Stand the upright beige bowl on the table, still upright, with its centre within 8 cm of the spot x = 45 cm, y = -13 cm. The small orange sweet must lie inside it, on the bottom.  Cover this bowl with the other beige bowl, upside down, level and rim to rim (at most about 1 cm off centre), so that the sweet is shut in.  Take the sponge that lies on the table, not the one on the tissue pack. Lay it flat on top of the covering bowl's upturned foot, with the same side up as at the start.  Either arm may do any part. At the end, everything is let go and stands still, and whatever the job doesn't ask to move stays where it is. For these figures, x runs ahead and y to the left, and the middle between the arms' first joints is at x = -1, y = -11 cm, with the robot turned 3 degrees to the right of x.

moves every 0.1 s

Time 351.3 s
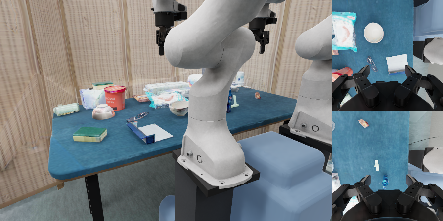C519 R612517514502600498541498409085e659430407 L500516465502600500538499407085e544430357

L500506504500496499460
L499512508500493498460
L498522514499488496460
L498526518499485496464
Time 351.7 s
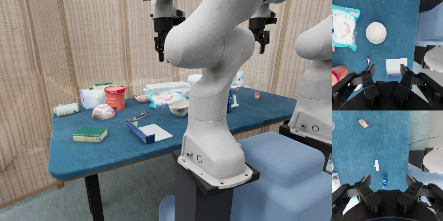C519 R612517514502600498541498409085e659430407 L500521468505600499548497412063e543428361

L498527520499484496473
L498526520499483496483
L498527519498484495492
L498528519498484495500
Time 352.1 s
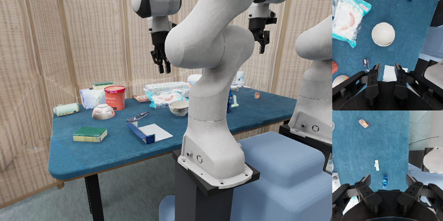C519 R612517514502600498541498409085e659430407 L499534476513599499570490429036e537423377

L498527520497484495500
L498526519497484496500
L498527519497484496500
L499528519497483496500
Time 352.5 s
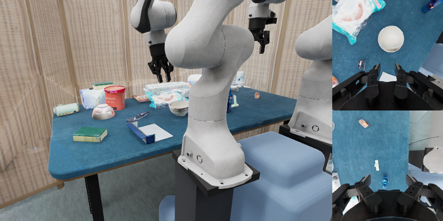C519 R612517514502600498541498409085e659430407 L499544483519598498582483446036e531422391

L499528518497483495500
L500528518496484495500
L501529517496485496500
L501527515496486497500
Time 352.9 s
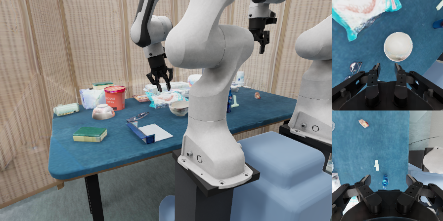C519 R612517514502600498541498409085e659430407 L499558490526596498592474472036e524424406

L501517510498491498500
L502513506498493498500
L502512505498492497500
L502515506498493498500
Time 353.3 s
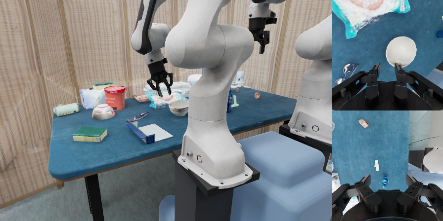C519 R612517514502600498541498409085e659430407 L500564492530595498594470484036e521426413

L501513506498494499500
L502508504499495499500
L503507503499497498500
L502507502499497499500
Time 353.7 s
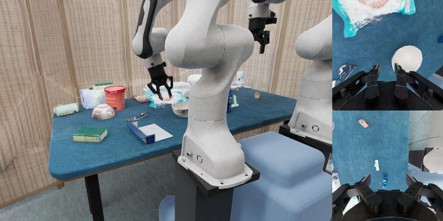C519 R612517514502600498541498409085e659430407 L500568493532595498594468490036e519428417

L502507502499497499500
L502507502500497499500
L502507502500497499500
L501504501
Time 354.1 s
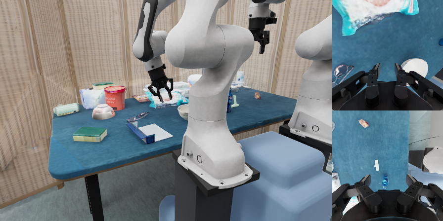C519 R612517514502600498541498409085e659430407 L501570493533594498594467494036e518428419

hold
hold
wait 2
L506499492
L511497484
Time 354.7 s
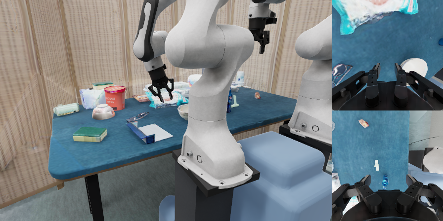C519 R612517514502600498541498409085e659430407 L503570492533594498594467495036e519428417

L517495475
L518495474
L519500474
L519504476
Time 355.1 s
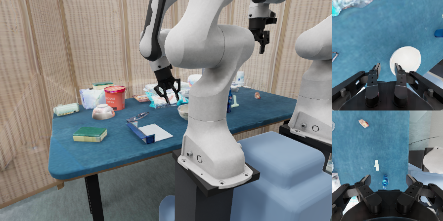C519 R612517514502600498541498409085e659430407 L509569482533594498594467495036e523425410

L515514484
L511518493
L506517499
L505514501
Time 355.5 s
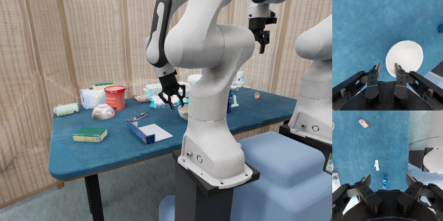C519 R612517514502600498541498409085e659430407 L515575477533594498594467495036e524425412

L504511501
L503511500
L502509501
L502506501
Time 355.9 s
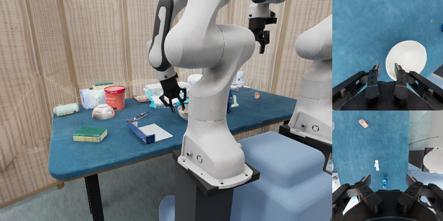C519 R612517514502600498541498409085e659430407 L516579477533594498594467495036e523426415

L502506501
L502507501
L502508501
L502506501
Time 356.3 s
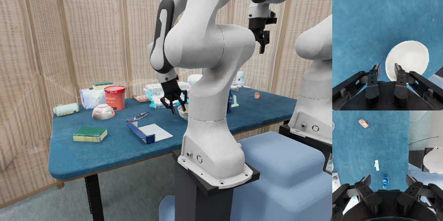C519 R612517514502600498541498409085e659430407 L517582477533594498594467495036e522427418

L501503501500501500464
L500501501500501500464
L500501501500500500468
L500501500500500500477
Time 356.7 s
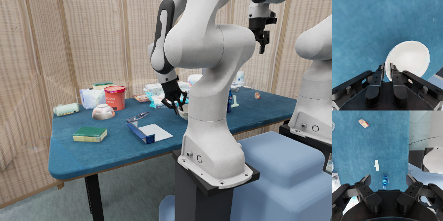C519 R612517514502600498541498409085e659430407 L517582477533594498594467494010e522428418

L500501501500500500487
L500501501500500500494
L500501501500500500494
R505506507500499500479 L500491500500500500494
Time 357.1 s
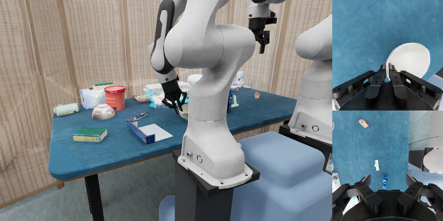C519 R612518514502600498541498409083e659429408 L517582478533594498594467494006e522427417

R510513514500498500479 L500481500
R516520522500498500483 L504473507
R516521524500497500493 L509473512
R516520523500497500500 L514482519
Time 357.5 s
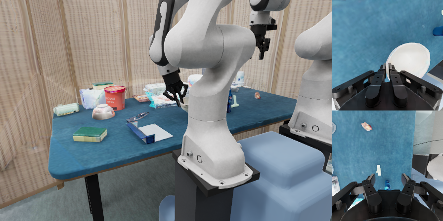C519 R618525522501600498544498410064e656426415 L519572482533594499594467494006e525425411

R516520523500497500500 L516487523
R516520523501497500500 L516492525
R516520524501497500500 L516494526
R515520523500497500500 L516498526
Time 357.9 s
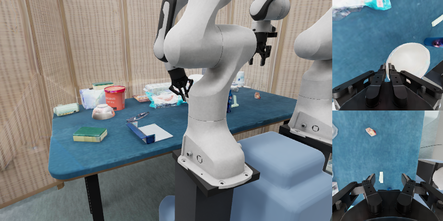C519 R624534531501600499548499412064e653424426 L526569492533594499594467494006e526426415

R516520523500497500500 L516499526
R516520524500497500500 L516503526
R516520523500497500500 L515506526
R516520524500497500500 L513514523
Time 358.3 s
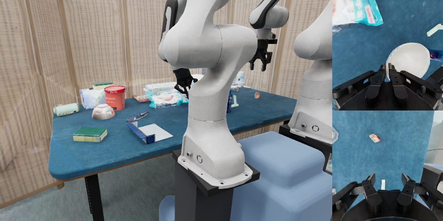C519 R631542540501600499552499414064e650422438 L533571503533594498594467494006e525429423

R516520524500497500500 L511519520
R516521523500497501500 L506521511
R515521523500497501500 L502519505
R515521523500497500500 L499513500
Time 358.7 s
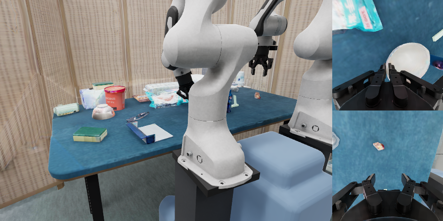C519 R638551550501600499555499417064e647423452 L536580507533594498594467495006e524434431

R514521522500497500500 L500510500
R514522522500497501500 L500504501500500500530
R514523522500497501500 L500501501500500500530
R514525521500497500500 L500500501500500500527
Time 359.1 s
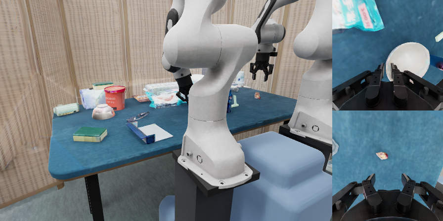C519 R644559557500600499559499419064e644426464 L536582507533594498594467495017e523435433

R511524519 L500499500500500500518
R507515511500499500500 L500499500500500500510
R505512509500498501500
R504513508
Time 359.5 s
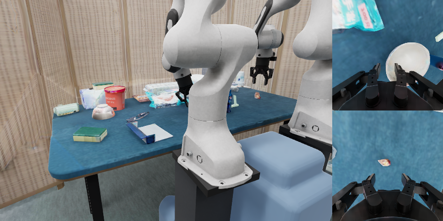C519 R647566563501600499561499421064e642429473 L536582507533594498594467495035e523435433

R505517509501498501500
R504515507
R501509504
R501508502
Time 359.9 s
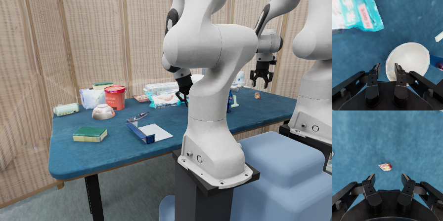C519 R649572565500600500562500422064e641432478 L536582507533594498594467495036e523435433

R500509503
R500509502500499500500
R500507502
R501507502
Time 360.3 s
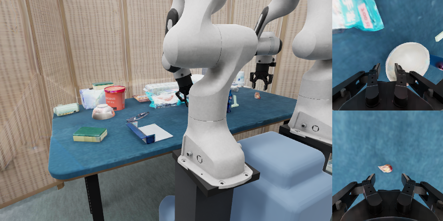C519 R649575565500600500563500422064e641433481 L536582507533594498594467495036e523435433

R500506502
R500504502
hold
hold
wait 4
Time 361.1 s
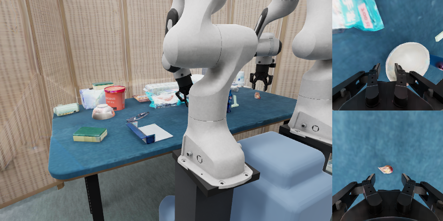C519 R649576566500600500563500422064e640435482 L536582507533594498594467495036e524435433

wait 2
R502509501 L497492500
R503518502 L494484500
R503524502 L490474500
R501521502 L490473500
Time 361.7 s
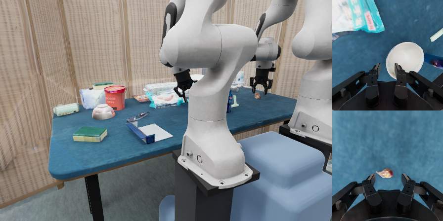C519 R650584566500600500563500422064e640438487 L533574507533594498594467495036e524432428

R500510501 L494483500
R501505501 L492490499500501501500
R500504501 L490493498501502502500
R500506500 L488489499
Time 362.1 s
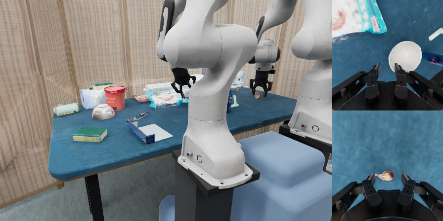C519 R651586567500600500563500422064e640439489 L530570507531595498595469493036e524430424

R500505500 L491490498500502500500
R500502500 L494495499
R500500501500499500460 L494497500500501501500
R500500500500499500460 L495496501
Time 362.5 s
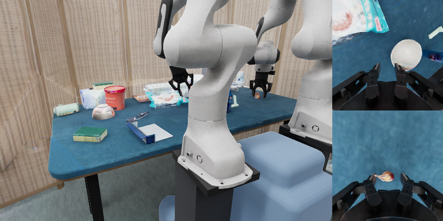C519 R651588567500600500563500423055e640440490 L526566507530595498595470491036e524429421

R500501500500500500460 L494496500501501501500
R500501500500500500460 L494496499
R500500500500500500460 L494496499
R500500500500500500469 L497498499
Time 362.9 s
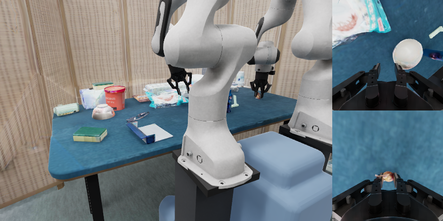C519 R651588567500600500563500423025e640440490 L524565506530595498595470491036e524428420

R500500499500500500476
R500500499500500500476
R500500499500500500476
hold
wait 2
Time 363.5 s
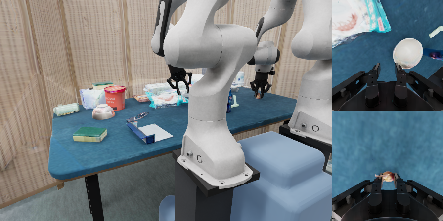C519 R651588567500600500563500423025e640440490 L524565506530595498595470490036e524428420

R499489500 L489499499501502501532
R499478500 L479499496501504502532
R492469495 L470498493501504502529
R485469490 L470497492501504502520
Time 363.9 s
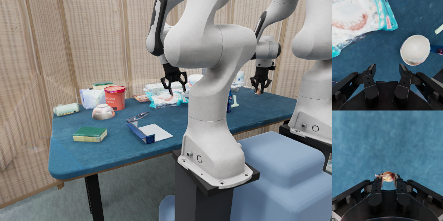C519 R648579566499600500563501423025e640435484 L515565505527596499595473485061e523428419

R487482492 L481497494500503501511
R486486492 L480497493500503502500
R483487490 L475497493501504502500
R473483485 L465496492501504503500
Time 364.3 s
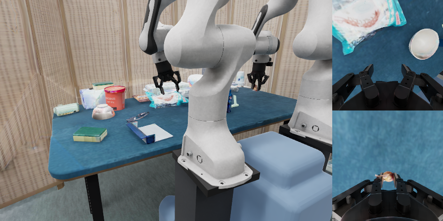C519 R640573561499600500563501423025e640431476 L504564502524597499595476480068e521428418

R472484484 L466497491501504503500
R476488485 L469496492501505503500
R475490486 L469496491501505502500
R472490485 L467496491501504502500
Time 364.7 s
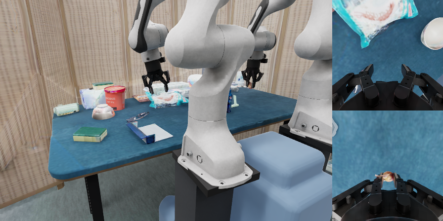C519 R629568555499600500563501423025e639428469 L490563499521598499594480473068e519427417

R472491485 L468496491500504502500
R474492485 L469497492500505503500
R473492485 L468497492500505503500
R473492484 L467497492501504503500
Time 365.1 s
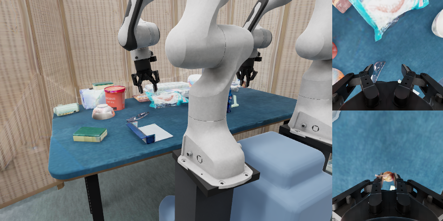C519 R618565549499600500563500423025e639426463 L479561496517599499593484467068e516428416

R472493484 L467497491501504502500
R473494485 L468497491500505502500
R473495485 L468498492500505502500
R472495485 L468497493500504503500
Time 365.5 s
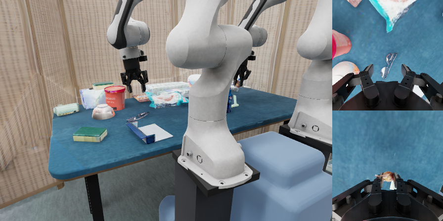C519 R606563542499600500563500423025e638425459 L465560493513599499591487461068e513428416

R472495484 L467497492500504503500
R472495484 L467497493500505503500
R473496485 L468498494500505502500
R472497485 L468498496500504502500
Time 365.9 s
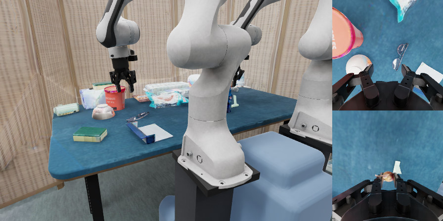C519 R592561535499600500563500423025e636424456 L449559490509600499589492454068e509430418

R472497485 L467499497500504502500
R472498484 L467501499500505502500
R472498484 L467503499500505502500
R472499484 L467506501500504503500
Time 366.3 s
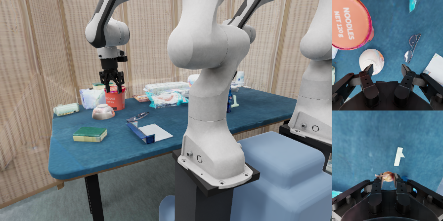C519 R580561527499600500563501423025e634424455 L435560489505600500585495448068e504433421

R472499485 L467508503500504503500
R472501485 L470514504500505502500
R472502484 L473518504500505502500
R472503483 L482521503500504502500
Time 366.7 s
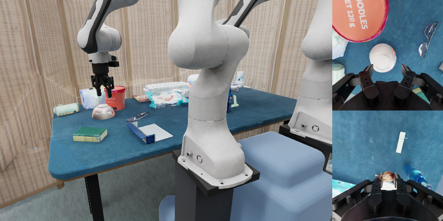C519 R570561521500600500563500423025e632425454 L424565491502600499582498443068e498438426

R473502483 L490522502500503502500
R473502484 L497512501
R474502485 L499502501
R483502492 L500496500
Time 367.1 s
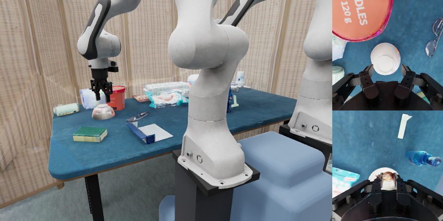C519 R558562513500600500563500423025e628425455 L422571491500600500581500441068e496441429

R486502494 L501498499
R487501494
R483501491
R487500493
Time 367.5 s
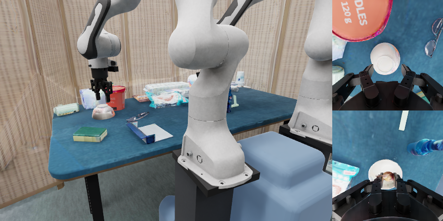C519 R553563509500600500563500423025e626426455 L422570491500600499580500441068e496441429

R491500497
R493500497
R493501496
R493500497
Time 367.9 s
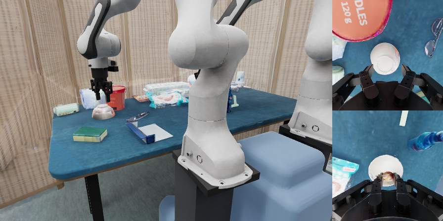C519 R550563507499600500563500423025e624426456 L422570491500600499581499441068e496441428

R493500498
R493500497
R495500498
R497500500
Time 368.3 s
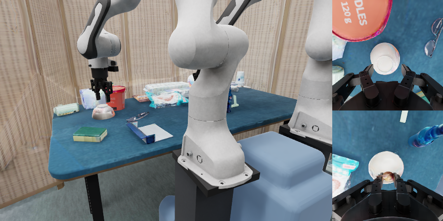C519 R548563506499600500563500423025e624427456 L422570491500600499581499441068e496441428

R499499502
hold
hold
hold
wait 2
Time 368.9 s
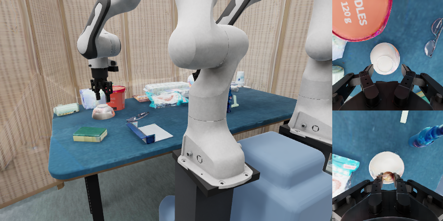C519 R548563506500600500563500423025e623427457 L422570491500600499581499441068e496441428

hold
R498510501
R497520502
R497529502
R498527502
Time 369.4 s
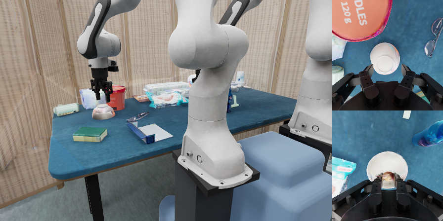C519 R547572507500600500563500423025e618430461 L422570491500600499581499441068e496441428

R498518501
R498514500
R499512500
R500512500
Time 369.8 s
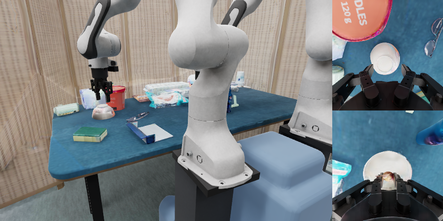C519 R547578507500600500563500423025e615432464 L422570491500600499581499441068e496441428

R499510501
R499507501
R499504500
R500504500
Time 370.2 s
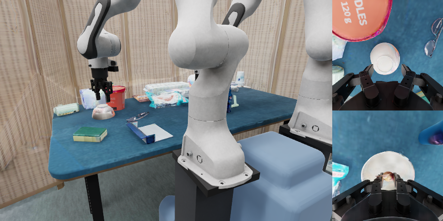C519 R547581507500600500563500423025e613434466 L422570491500600499581499441068e496441428

R500505500
R500508500
R499506500
R499502500500500500517
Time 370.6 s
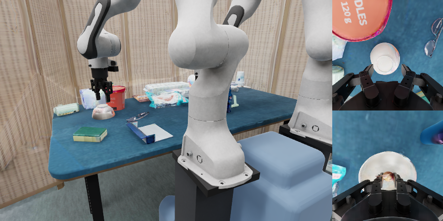C519 R547584507500600500563500423025e612435468 L422570491500600499581499441068e496441428

R499500500500500500517
R500500500500500500517
R500500500500500500509
hold
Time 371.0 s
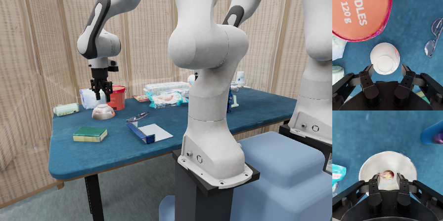C519 R547584507500600500563500423042e612435467 L422570491500600499581499441068e496441429

hold
R500490500 L495504504
R500481500 L490509508
R500469499 L491515507
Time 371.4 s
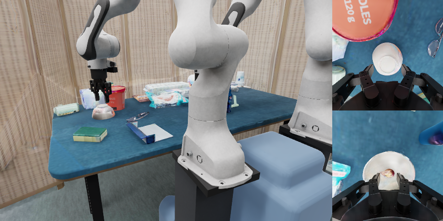C519 R547580507500600500563500422042e613433466 L420572492500600499581500441068e495442430

R501468498 L497517503
R502479499 L501510501
R505485502 L500506501
R507488503 L499505501
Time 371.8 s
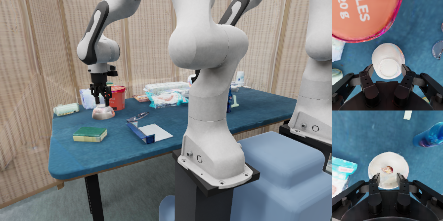C519 R547570508500600500563500422042e619429460 L420577493500600499581500441068e493445432

R507485504 L499507501
R506487502 L499506502
R503494500 L499503502
R504496501 L499502501501500500460
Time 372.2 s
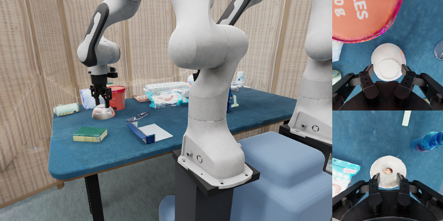C519 R549566509500600500563500422042e622428458 L419578493500600499581500441068e492446432

R504495502 L499501501501500500460
R505493502 L500501500500500500460
R504493502 L500501501500500499460
R504494501 L501502500500500499460
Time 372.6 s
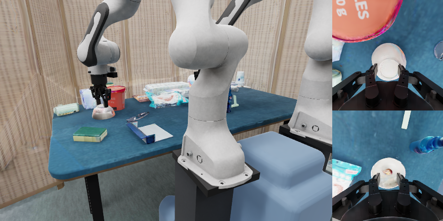C519 R550563510500600500563500422042e624427457 L419578493500600500581500441047e492446432

R504496502 L500502500500500500460
R503498500 L500502500500500500460
hold
hold
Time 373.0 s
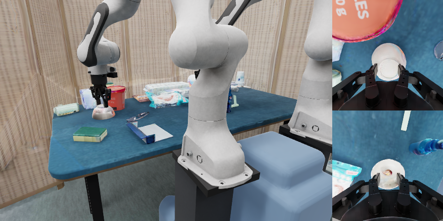C519 R551563511500600500563500422042e625427457 L419578493500600500581500441047e492446432

hold
hold
hold
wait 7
R508497507 L500491500
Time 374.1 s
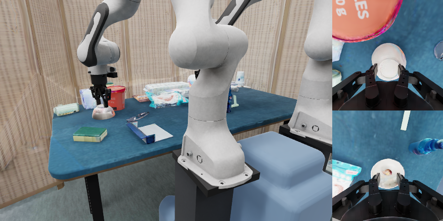C519 R552562511500600500563500423042e625426456 L419578493500600500581500441047e492445431

R516494514 L500480499
R525492520 L506470491500502500490
R526492519 L512468481
R527492518 L520477478499502500490
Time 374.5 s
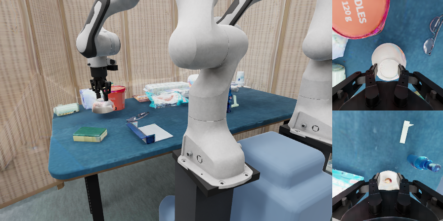C519 R562559519500600500563500423042e629425455 L422568489500600500580500440047e497439426

R527492517 L524483481500503500490
R529492516 L529486488
R529493514 L530486490500502500490
R531493511 L532488493
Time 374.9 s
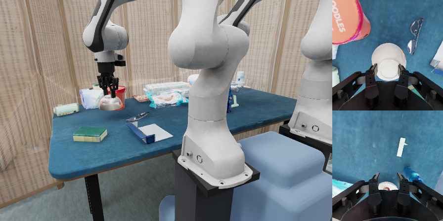C519 R574556526500600500563500422042e634424452 L434563484501600500578499437047e505432419

R531494509 L532489496500502501490
R532494507 L533490498
R532493507 L532491498500502500490
R533493506 L533492500
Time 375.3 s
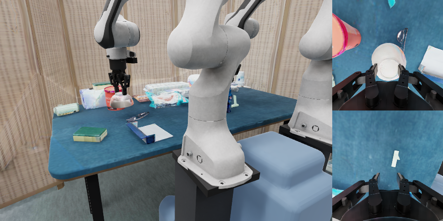C519 R587553529500600500563500422042e640423448 L448559483501600500576500435047e512428413

R533493505 L532492501500502500490
R534494505 L533492502
R534493505 L533493502500502501490
R533493505 L532494503
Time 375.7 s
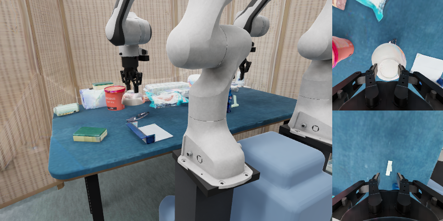C519 R601550531500600500563500422042e645422443 L462557484501600500573500432047e518425408

R533493505 L532494504500502501490
R529494504 L532494504
R526495504 L532494504500502500490
R513497502 L532495505
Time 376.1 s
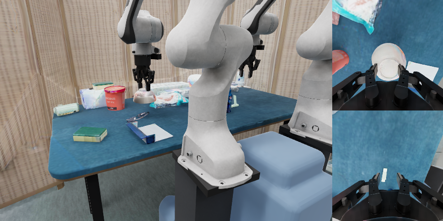C519 R612548533500600500563500422042e648422439 L474556486500600500571500430047e522424404

R504499500 L532495505500502500490
L534496504
L534495504500502500490
L533496504
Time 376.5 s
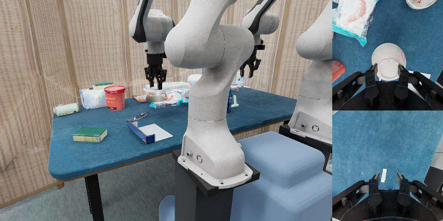C519 R613548533500600500563500423042e648422439 L488555489500600500569500428047e526423401

L532496504500501500490
L533497503500502500490
L533497503
L533497503500502500490
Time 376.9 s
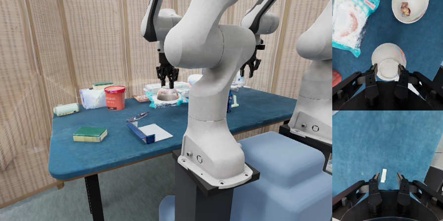C519 R613548533500600500563500423042e649422439 L504554491500600500567500426047e530422399

L532497503
L533497502500501500490
L531498501499502500490
L519498500
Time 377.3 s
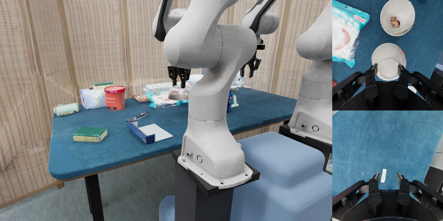C519 R613548533500600500563500423042e649422439 L517554492500600500565500424047e532422398

L515498501
L515498501500501500490
L519498501
L514498500
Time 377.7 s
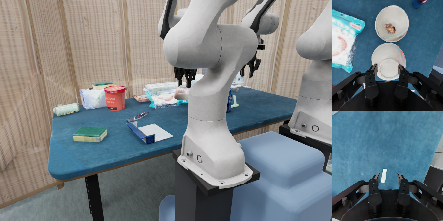C519 R613548533500600500563500423042e649422439 L523554492500600499564499423047e533422398

L509498500
L509498500
L509498500500501500490
L507498500
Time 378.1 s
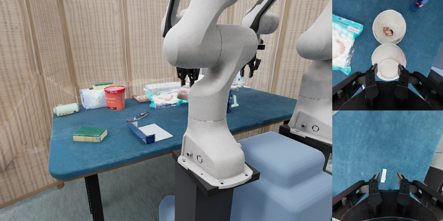C519 R613548533500600500563500423042e649422439 L527554493500600499563499422047e534422398

L506498500
L507498500
L505498500
L502498500
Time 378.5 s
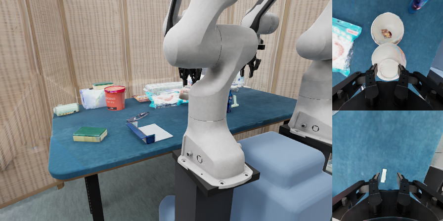C519 R613548533500600500563500423042e649422439 L529554493501600499563499422047e534422398

L500498500
L500498500
L500498500
hold
hold
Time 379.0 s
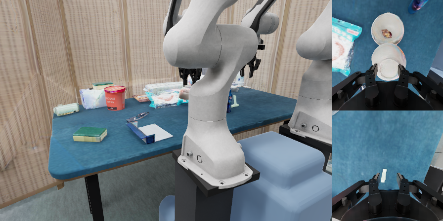C519 R613548533500600500563500423042e649422439 L529554493500600500563499422047e534422398

hold
hold
L508499506
L516499513
L525500519
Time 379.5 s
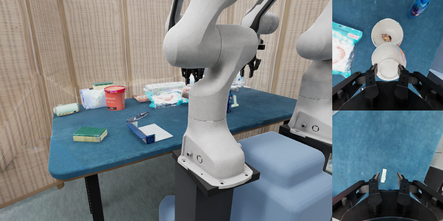C519 R613548533500600500563500423042e649422439 L534553496501600500563499422047e534423400

L525501521
L524503521
L522505519
L514505512
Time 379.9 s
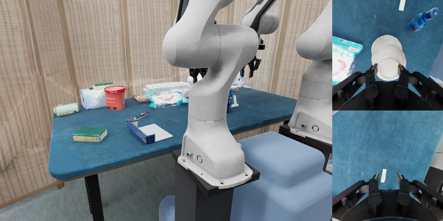C519 R613548533500600500563500423042e649422439 L544554503501600499563499422047e534424408

L508510508
L505513507
L508516508
L506510506
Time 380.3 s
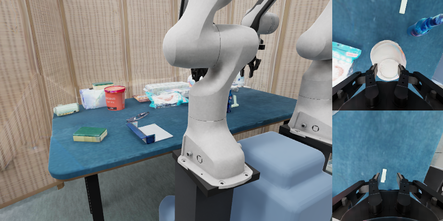C519 R613548533500600500563500423042e649422439 L546559506501600499563499422047e533425413

L502507503
L499508501
L499510501
L499509501
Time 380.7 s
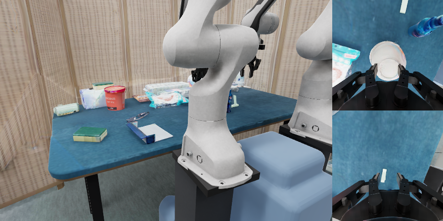C519 R613548533500600500563500423042e649422439 L547562506501600499563499422047e532426416

L499507501
L500508500
L500508500
L499505501501500501521
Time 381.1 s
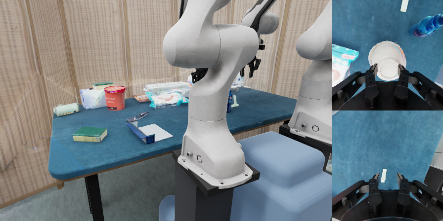C519 R613548533500600500563500423042e649422439 L547564506501600499563499422047e532427418

L499502501501500501521
L500501500500501500521
L500501500500501500514
L499501500500500500505
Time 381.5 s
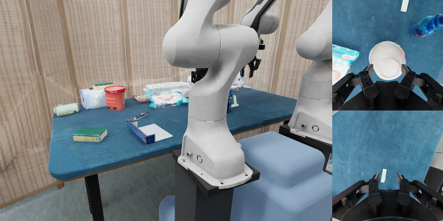C519 R613548533500600500563500423042e649422439 L547564506500600500563500422068e532427418

hold
hold
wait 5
L500489500
L500478500
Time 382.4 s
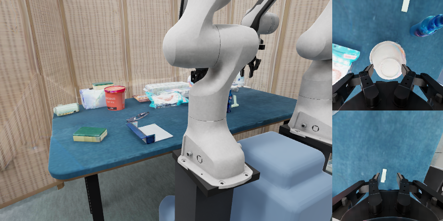C519 R613548533500600500563500423042e649422439 L547562507500600500563500422068e532426416

L494468494500503500517
L487468489499505500517
L478478484499505499513
L474485483500505499500
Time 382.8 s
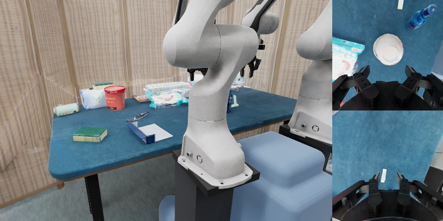C519 R613548533500600500563500423042e649422439 L540551503500600500558500418085e534423404

L474492482500505499500
L474494481500506500500
L473498481500506500500
L472500481500505499500
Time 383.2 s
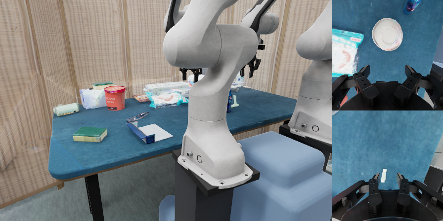C519 R613548533500600500563500423042e649422439 L528550495499600500551500414084e534422396

L473502481500505499500
L473502482500505499500
L473503482500505500500
L472504482500505500500
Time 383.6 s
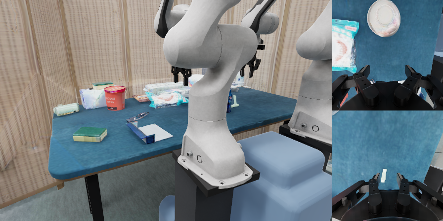C519 R613548533500600500563500423042e649422439 L518551489500600500545499411084e534422392

L472504482500505500500
L472503482500505500500
L472503482501505500500
L472503482501505500500
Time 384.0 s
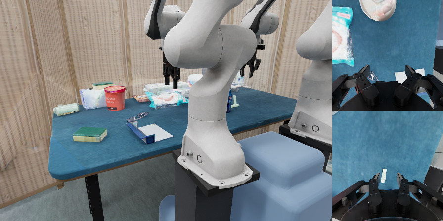C519 R613548533500600500563500423042e649422439 L505553480500600500538500407084e533422389

L472503481500506500500
L472503482500506500500
L472502483500505500500
L472503482500505500500
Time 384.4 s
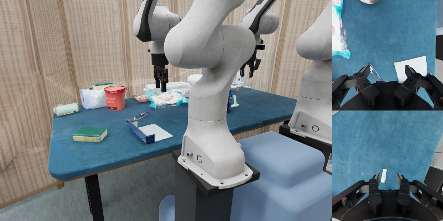C519 R613548533500600500563500423042e649422439 L494554474500600500531500405084e532422387

L472503481500505500500
L472503482500505500500
L472503482500505500500
L472503482500505500500
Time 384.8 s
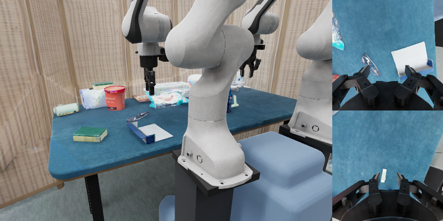C519 R613548533500600500563500423042e649422439 L481556465500600499523499403084e530422386

L472504482500506500500
L472505482500506500500
L472505483500505500500
L471504483500505500500
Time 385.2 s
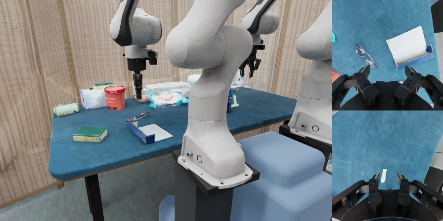C519 R613548533500600500563500423042e649422439 L470558458500600499516500401084e527422387

L471504483500505500500
L472505483500505500500
L472506483500505500500
L471506483500505500500
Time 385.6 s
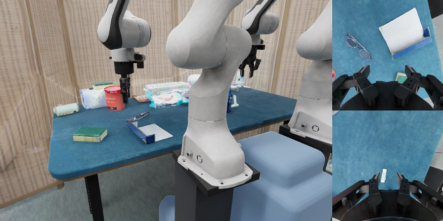C519 R613548533500600500563500423042e649422439 L458560451500600500508500400084e523422389

L471506483500505500500
L472506483500505500500
L473507484501506499500
L472508484501506499500
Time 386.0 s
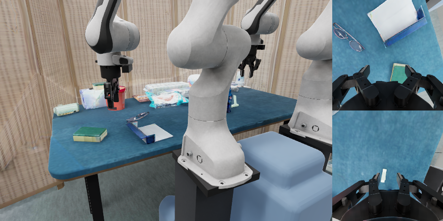C519 R613548533500600500563500423042e649422439 L448562444500600500501500400084e519423393

L472510483500505500500
L473511484500505500500
L474512485500505499500
L475512486501504499500
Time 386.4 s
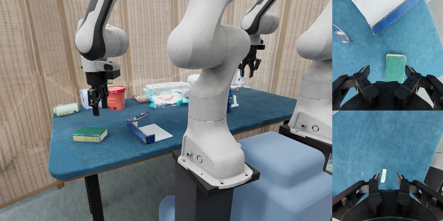C519 R613548533500600500563500423042e649422439 L435568436500600499493499400084e511425400

L485508492
L490509495501503500500
L491510495500504500500
L488513493
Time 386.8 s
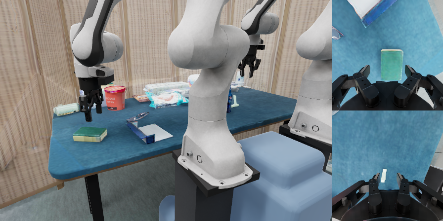C519 R613548533500600500563500423042e649422439 L430572433500600499489499401084e507427405

L490510496500502500500
L494507499
L497507499
L498508500501501500500
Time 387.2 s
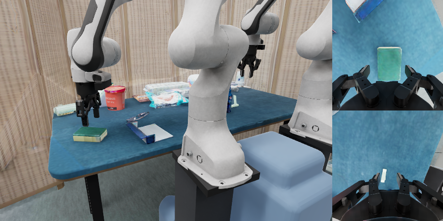C519 R613548533500600500563500423042e649422439 L428575432500600499487499401084e503429409

L498507501501502500500
L498506500
L498507499
L498505500
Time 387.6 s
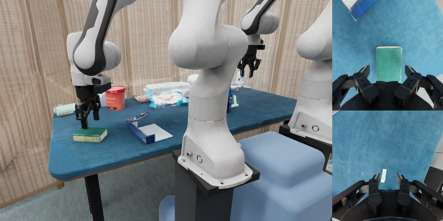C519 R613548533500600500563500423042e649422439 L427578431500600500486500401084e502430411

L499502501
hold
hold
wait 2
L499507499
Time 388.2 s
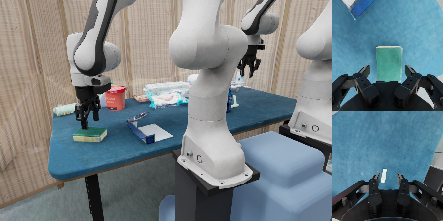C519 R613548533500600500563500423042e649422439 L427579431500600500486500401084e501431411

L497514497500499499500
L496515497
L496512500
L498508501
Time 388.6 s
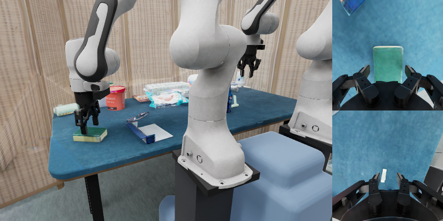C519 R613548533500600500563500423042e649422439 L426584431501600500487500401084e497433414

L498509499
L498509499500499501500
L499505501
L500505501
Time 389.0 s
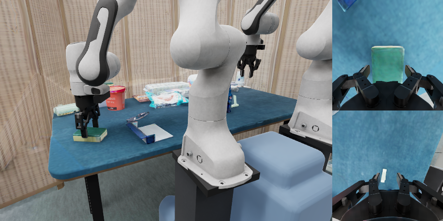C519 R613548533500600500563500423042e649422439 L426586430500600500488500401084e495435416

L500507500
L499509499
L498506500500500500460
L498502501500500500460
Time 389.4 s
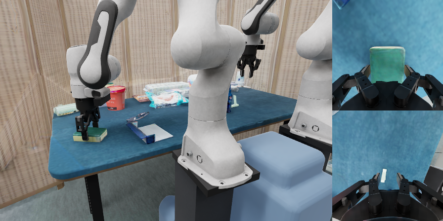C519 R613548533500600500563500423042e649422439 L426589430500600500488500401081e494436417

L499500501500500500460
L500501500500500500460
L501501500500500500460
L501501500500500500460
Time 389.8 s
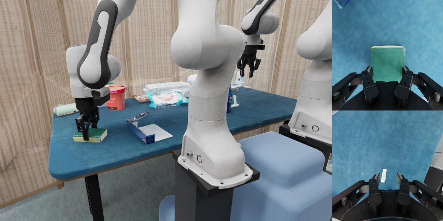C519 R613548533500600500563500423042e649422439 L426588431500600500488500401061e494436417

L500501500500500500460
L500500499500500500460
hold
L500489500
L501477501
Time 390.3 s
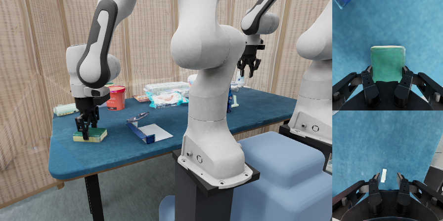C519 R613548533500600500563500423042e649422439 L425588430500600500488500401061e494436416

L510465507
L518463512
L524471516
L523478516
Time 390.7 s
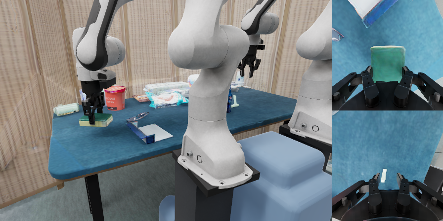C519 R613548533500600500563500423042e649422439 L433573436500600501487501401061e506428407

L524484516
L525485518
L526487519
L526488519
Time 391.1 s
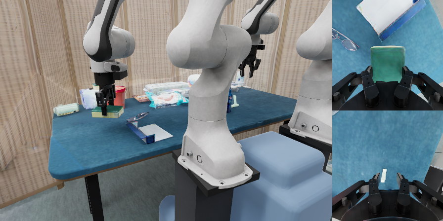C519 R613548533500600500563500423042e649422439 L443568444500600500487500401061e513425400

L526489518
L527489519
L527490519
L527491519
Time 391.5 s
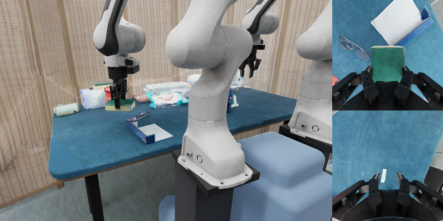C519 R613548533500600500563500423042e649422439 L454564453500600500487500401061e519423396

L526492519
L526492519
L527492520
L527492520
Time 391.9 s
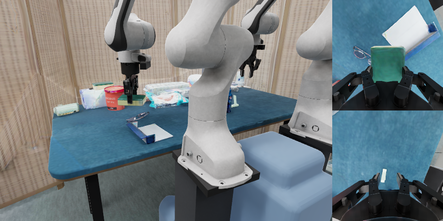C519 R613548533500600500563500423042e649422439 L465561461500600500487500401061e522422393

L527493520
L527493519
L527494519
L527493519
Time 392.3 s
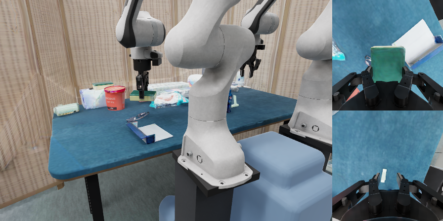C519 R613548533500600500563500423042e649422439 L477559470500600500487500401061e525422393

L527494520
L527493521
L527494520
L527494520
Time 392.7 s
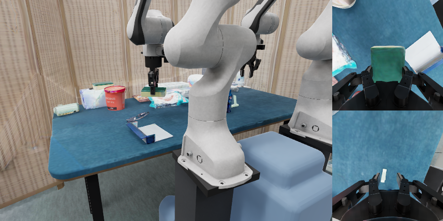C519 R613548533500600500563500423042e649422439 L487557477500600500487500401061e527422393

L527494520
L527494520
L526495520
L526495520
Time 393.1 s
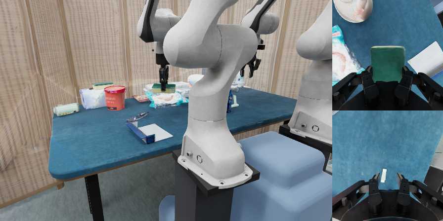C519 R613548533500600500563500423042e649422439 L498555486500600500487500401061e528422395

L527495520
L527494520
L527495520
L527495520
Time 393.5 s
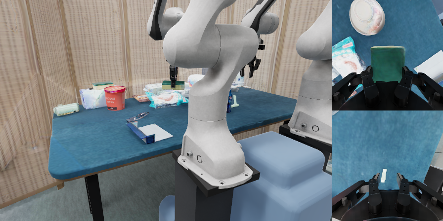C519 R613548533500600500563500423042e649422439 L512553495500600500487500401061e529423400

L527496520
L525495519
L515497512
L512498510
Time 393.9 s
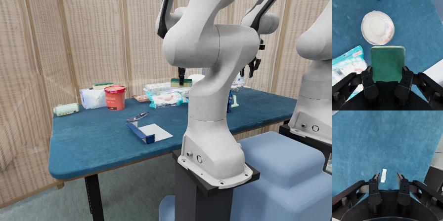C519 R613548533500600500563500423042e649422439 L521551502500600500487500401061e530423404

L512498510
L515497512
L512498509
L507498506
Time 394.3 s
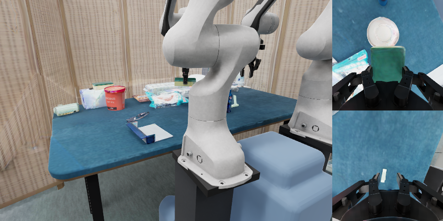C519 R613548533500600500563500423042e649422439 L526551505500600500487500401061e530424406

L506499505
L507498505
L505499505
L505498505
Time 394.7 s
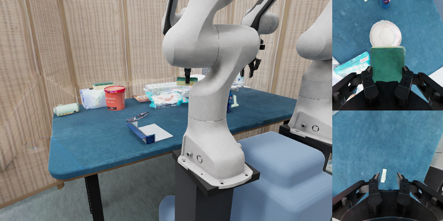C519 R613548533500600500563500423042e649422439 L529551507500600500488500401061e531424408

L505499504
L504499503
L501499502
L499499501
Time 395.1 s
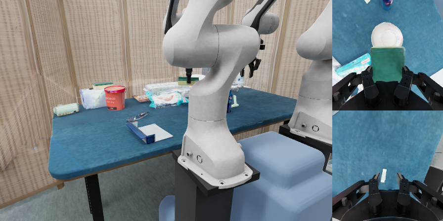C519 R613548533500600500563500423042e649422439 L530551508500600500488500401061e531424409

L499499500
hold
hold
hold
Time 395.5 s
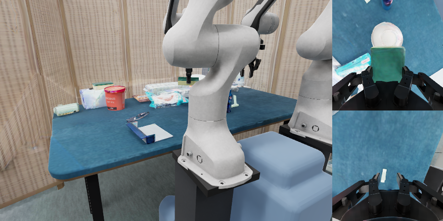C519 R613548533500600500563500423042e649422439 L530551508500600500488500401061e531424409

hold
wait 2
L510500499
L521501497
L532502496
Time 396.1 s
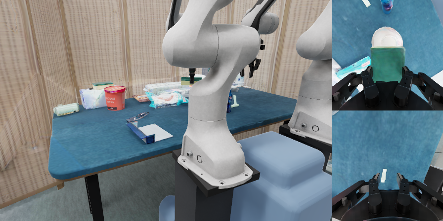C519 R613548533500600500563500423042e649422439 L536551508500600500488500401061e532424409

L532504495
L518503498
L512508498
L510512499
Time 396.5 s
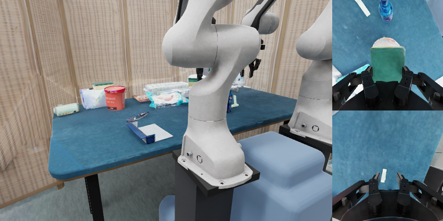C519 R613548533500600500563500423042e649422439 L543552507500600500488500401061e533424409

L514514499
L509509500
L501507501
L499508500
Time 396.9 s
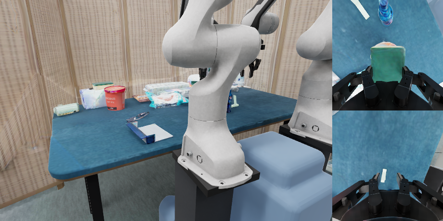C519 R613548533500600500563500423042e649422439 L547557506500600500488500401061e534425412

L500510500
L500509501
L500505501
L500506501
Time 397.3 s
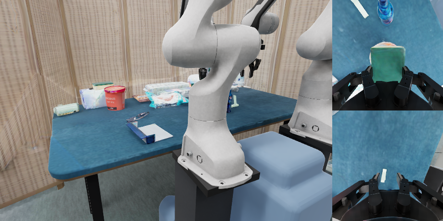C519 R613548533500600500563500423042e649422439 L547559506500600500488500401061e533426414

L500507501
L500507500
L499504500500500500524
L499501500500500500524
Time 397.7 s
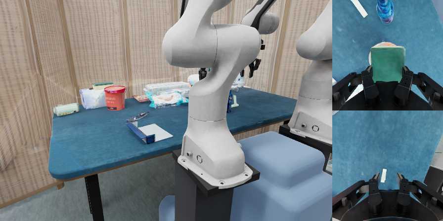C519 R613548533500600500563500423042e649422439 L547561506500600500488500401065e533426415

L499501501500500500524
L500501501500500500517
L500501501500500500508
hold
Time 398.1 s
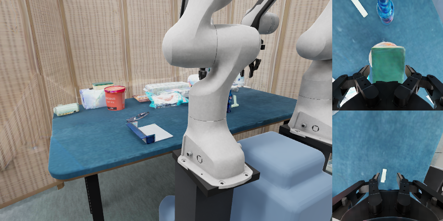C519 R613548533500600500563500423042e649422439 L547562506500600499488499401085e533426415

hold
L500488500
L500476500
L500457499
L501449498
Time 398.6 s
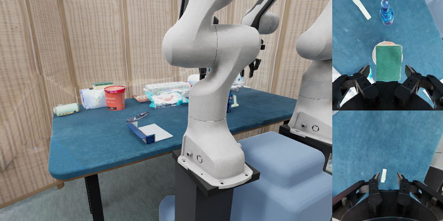C519 R613548533500600500563500423042e649422439 L547552507499600500488500401085e534424409

L501458498
L501471498
L501490499
L500497499
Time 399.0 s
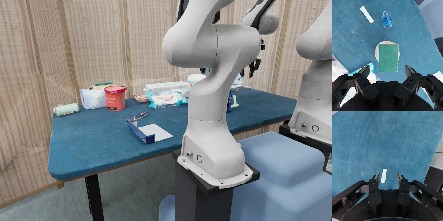C519 R613548533500600500563500423042e649422439 L547539507499600500488500401085e534423401

hold
hold
hold
hold
hold
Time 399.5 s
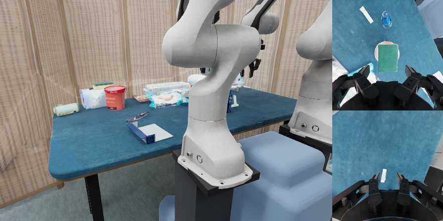C519 R613548533500600500563500423042e649422439 L547539506500600499488499401085e534423401

hold
hold
hold
hold
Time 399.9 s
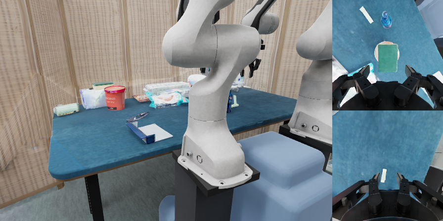C519 R613548533500600500563500423042e649422439 L547539506500600499488499401085e534423401

hold
hold
hold
hold
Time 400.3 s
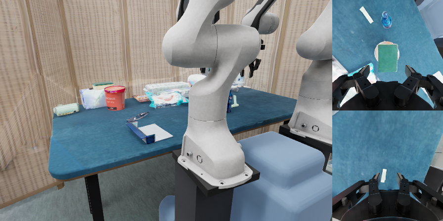C519 R613548533500600500563500423042e649422439 L547539506500600500488500401085e534423401

hold
hold
hold
hold
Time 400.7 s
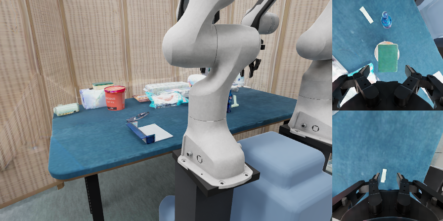C519 R613548533500600500563500423042e649422439 L547539506500600500488500401085e534423401

done
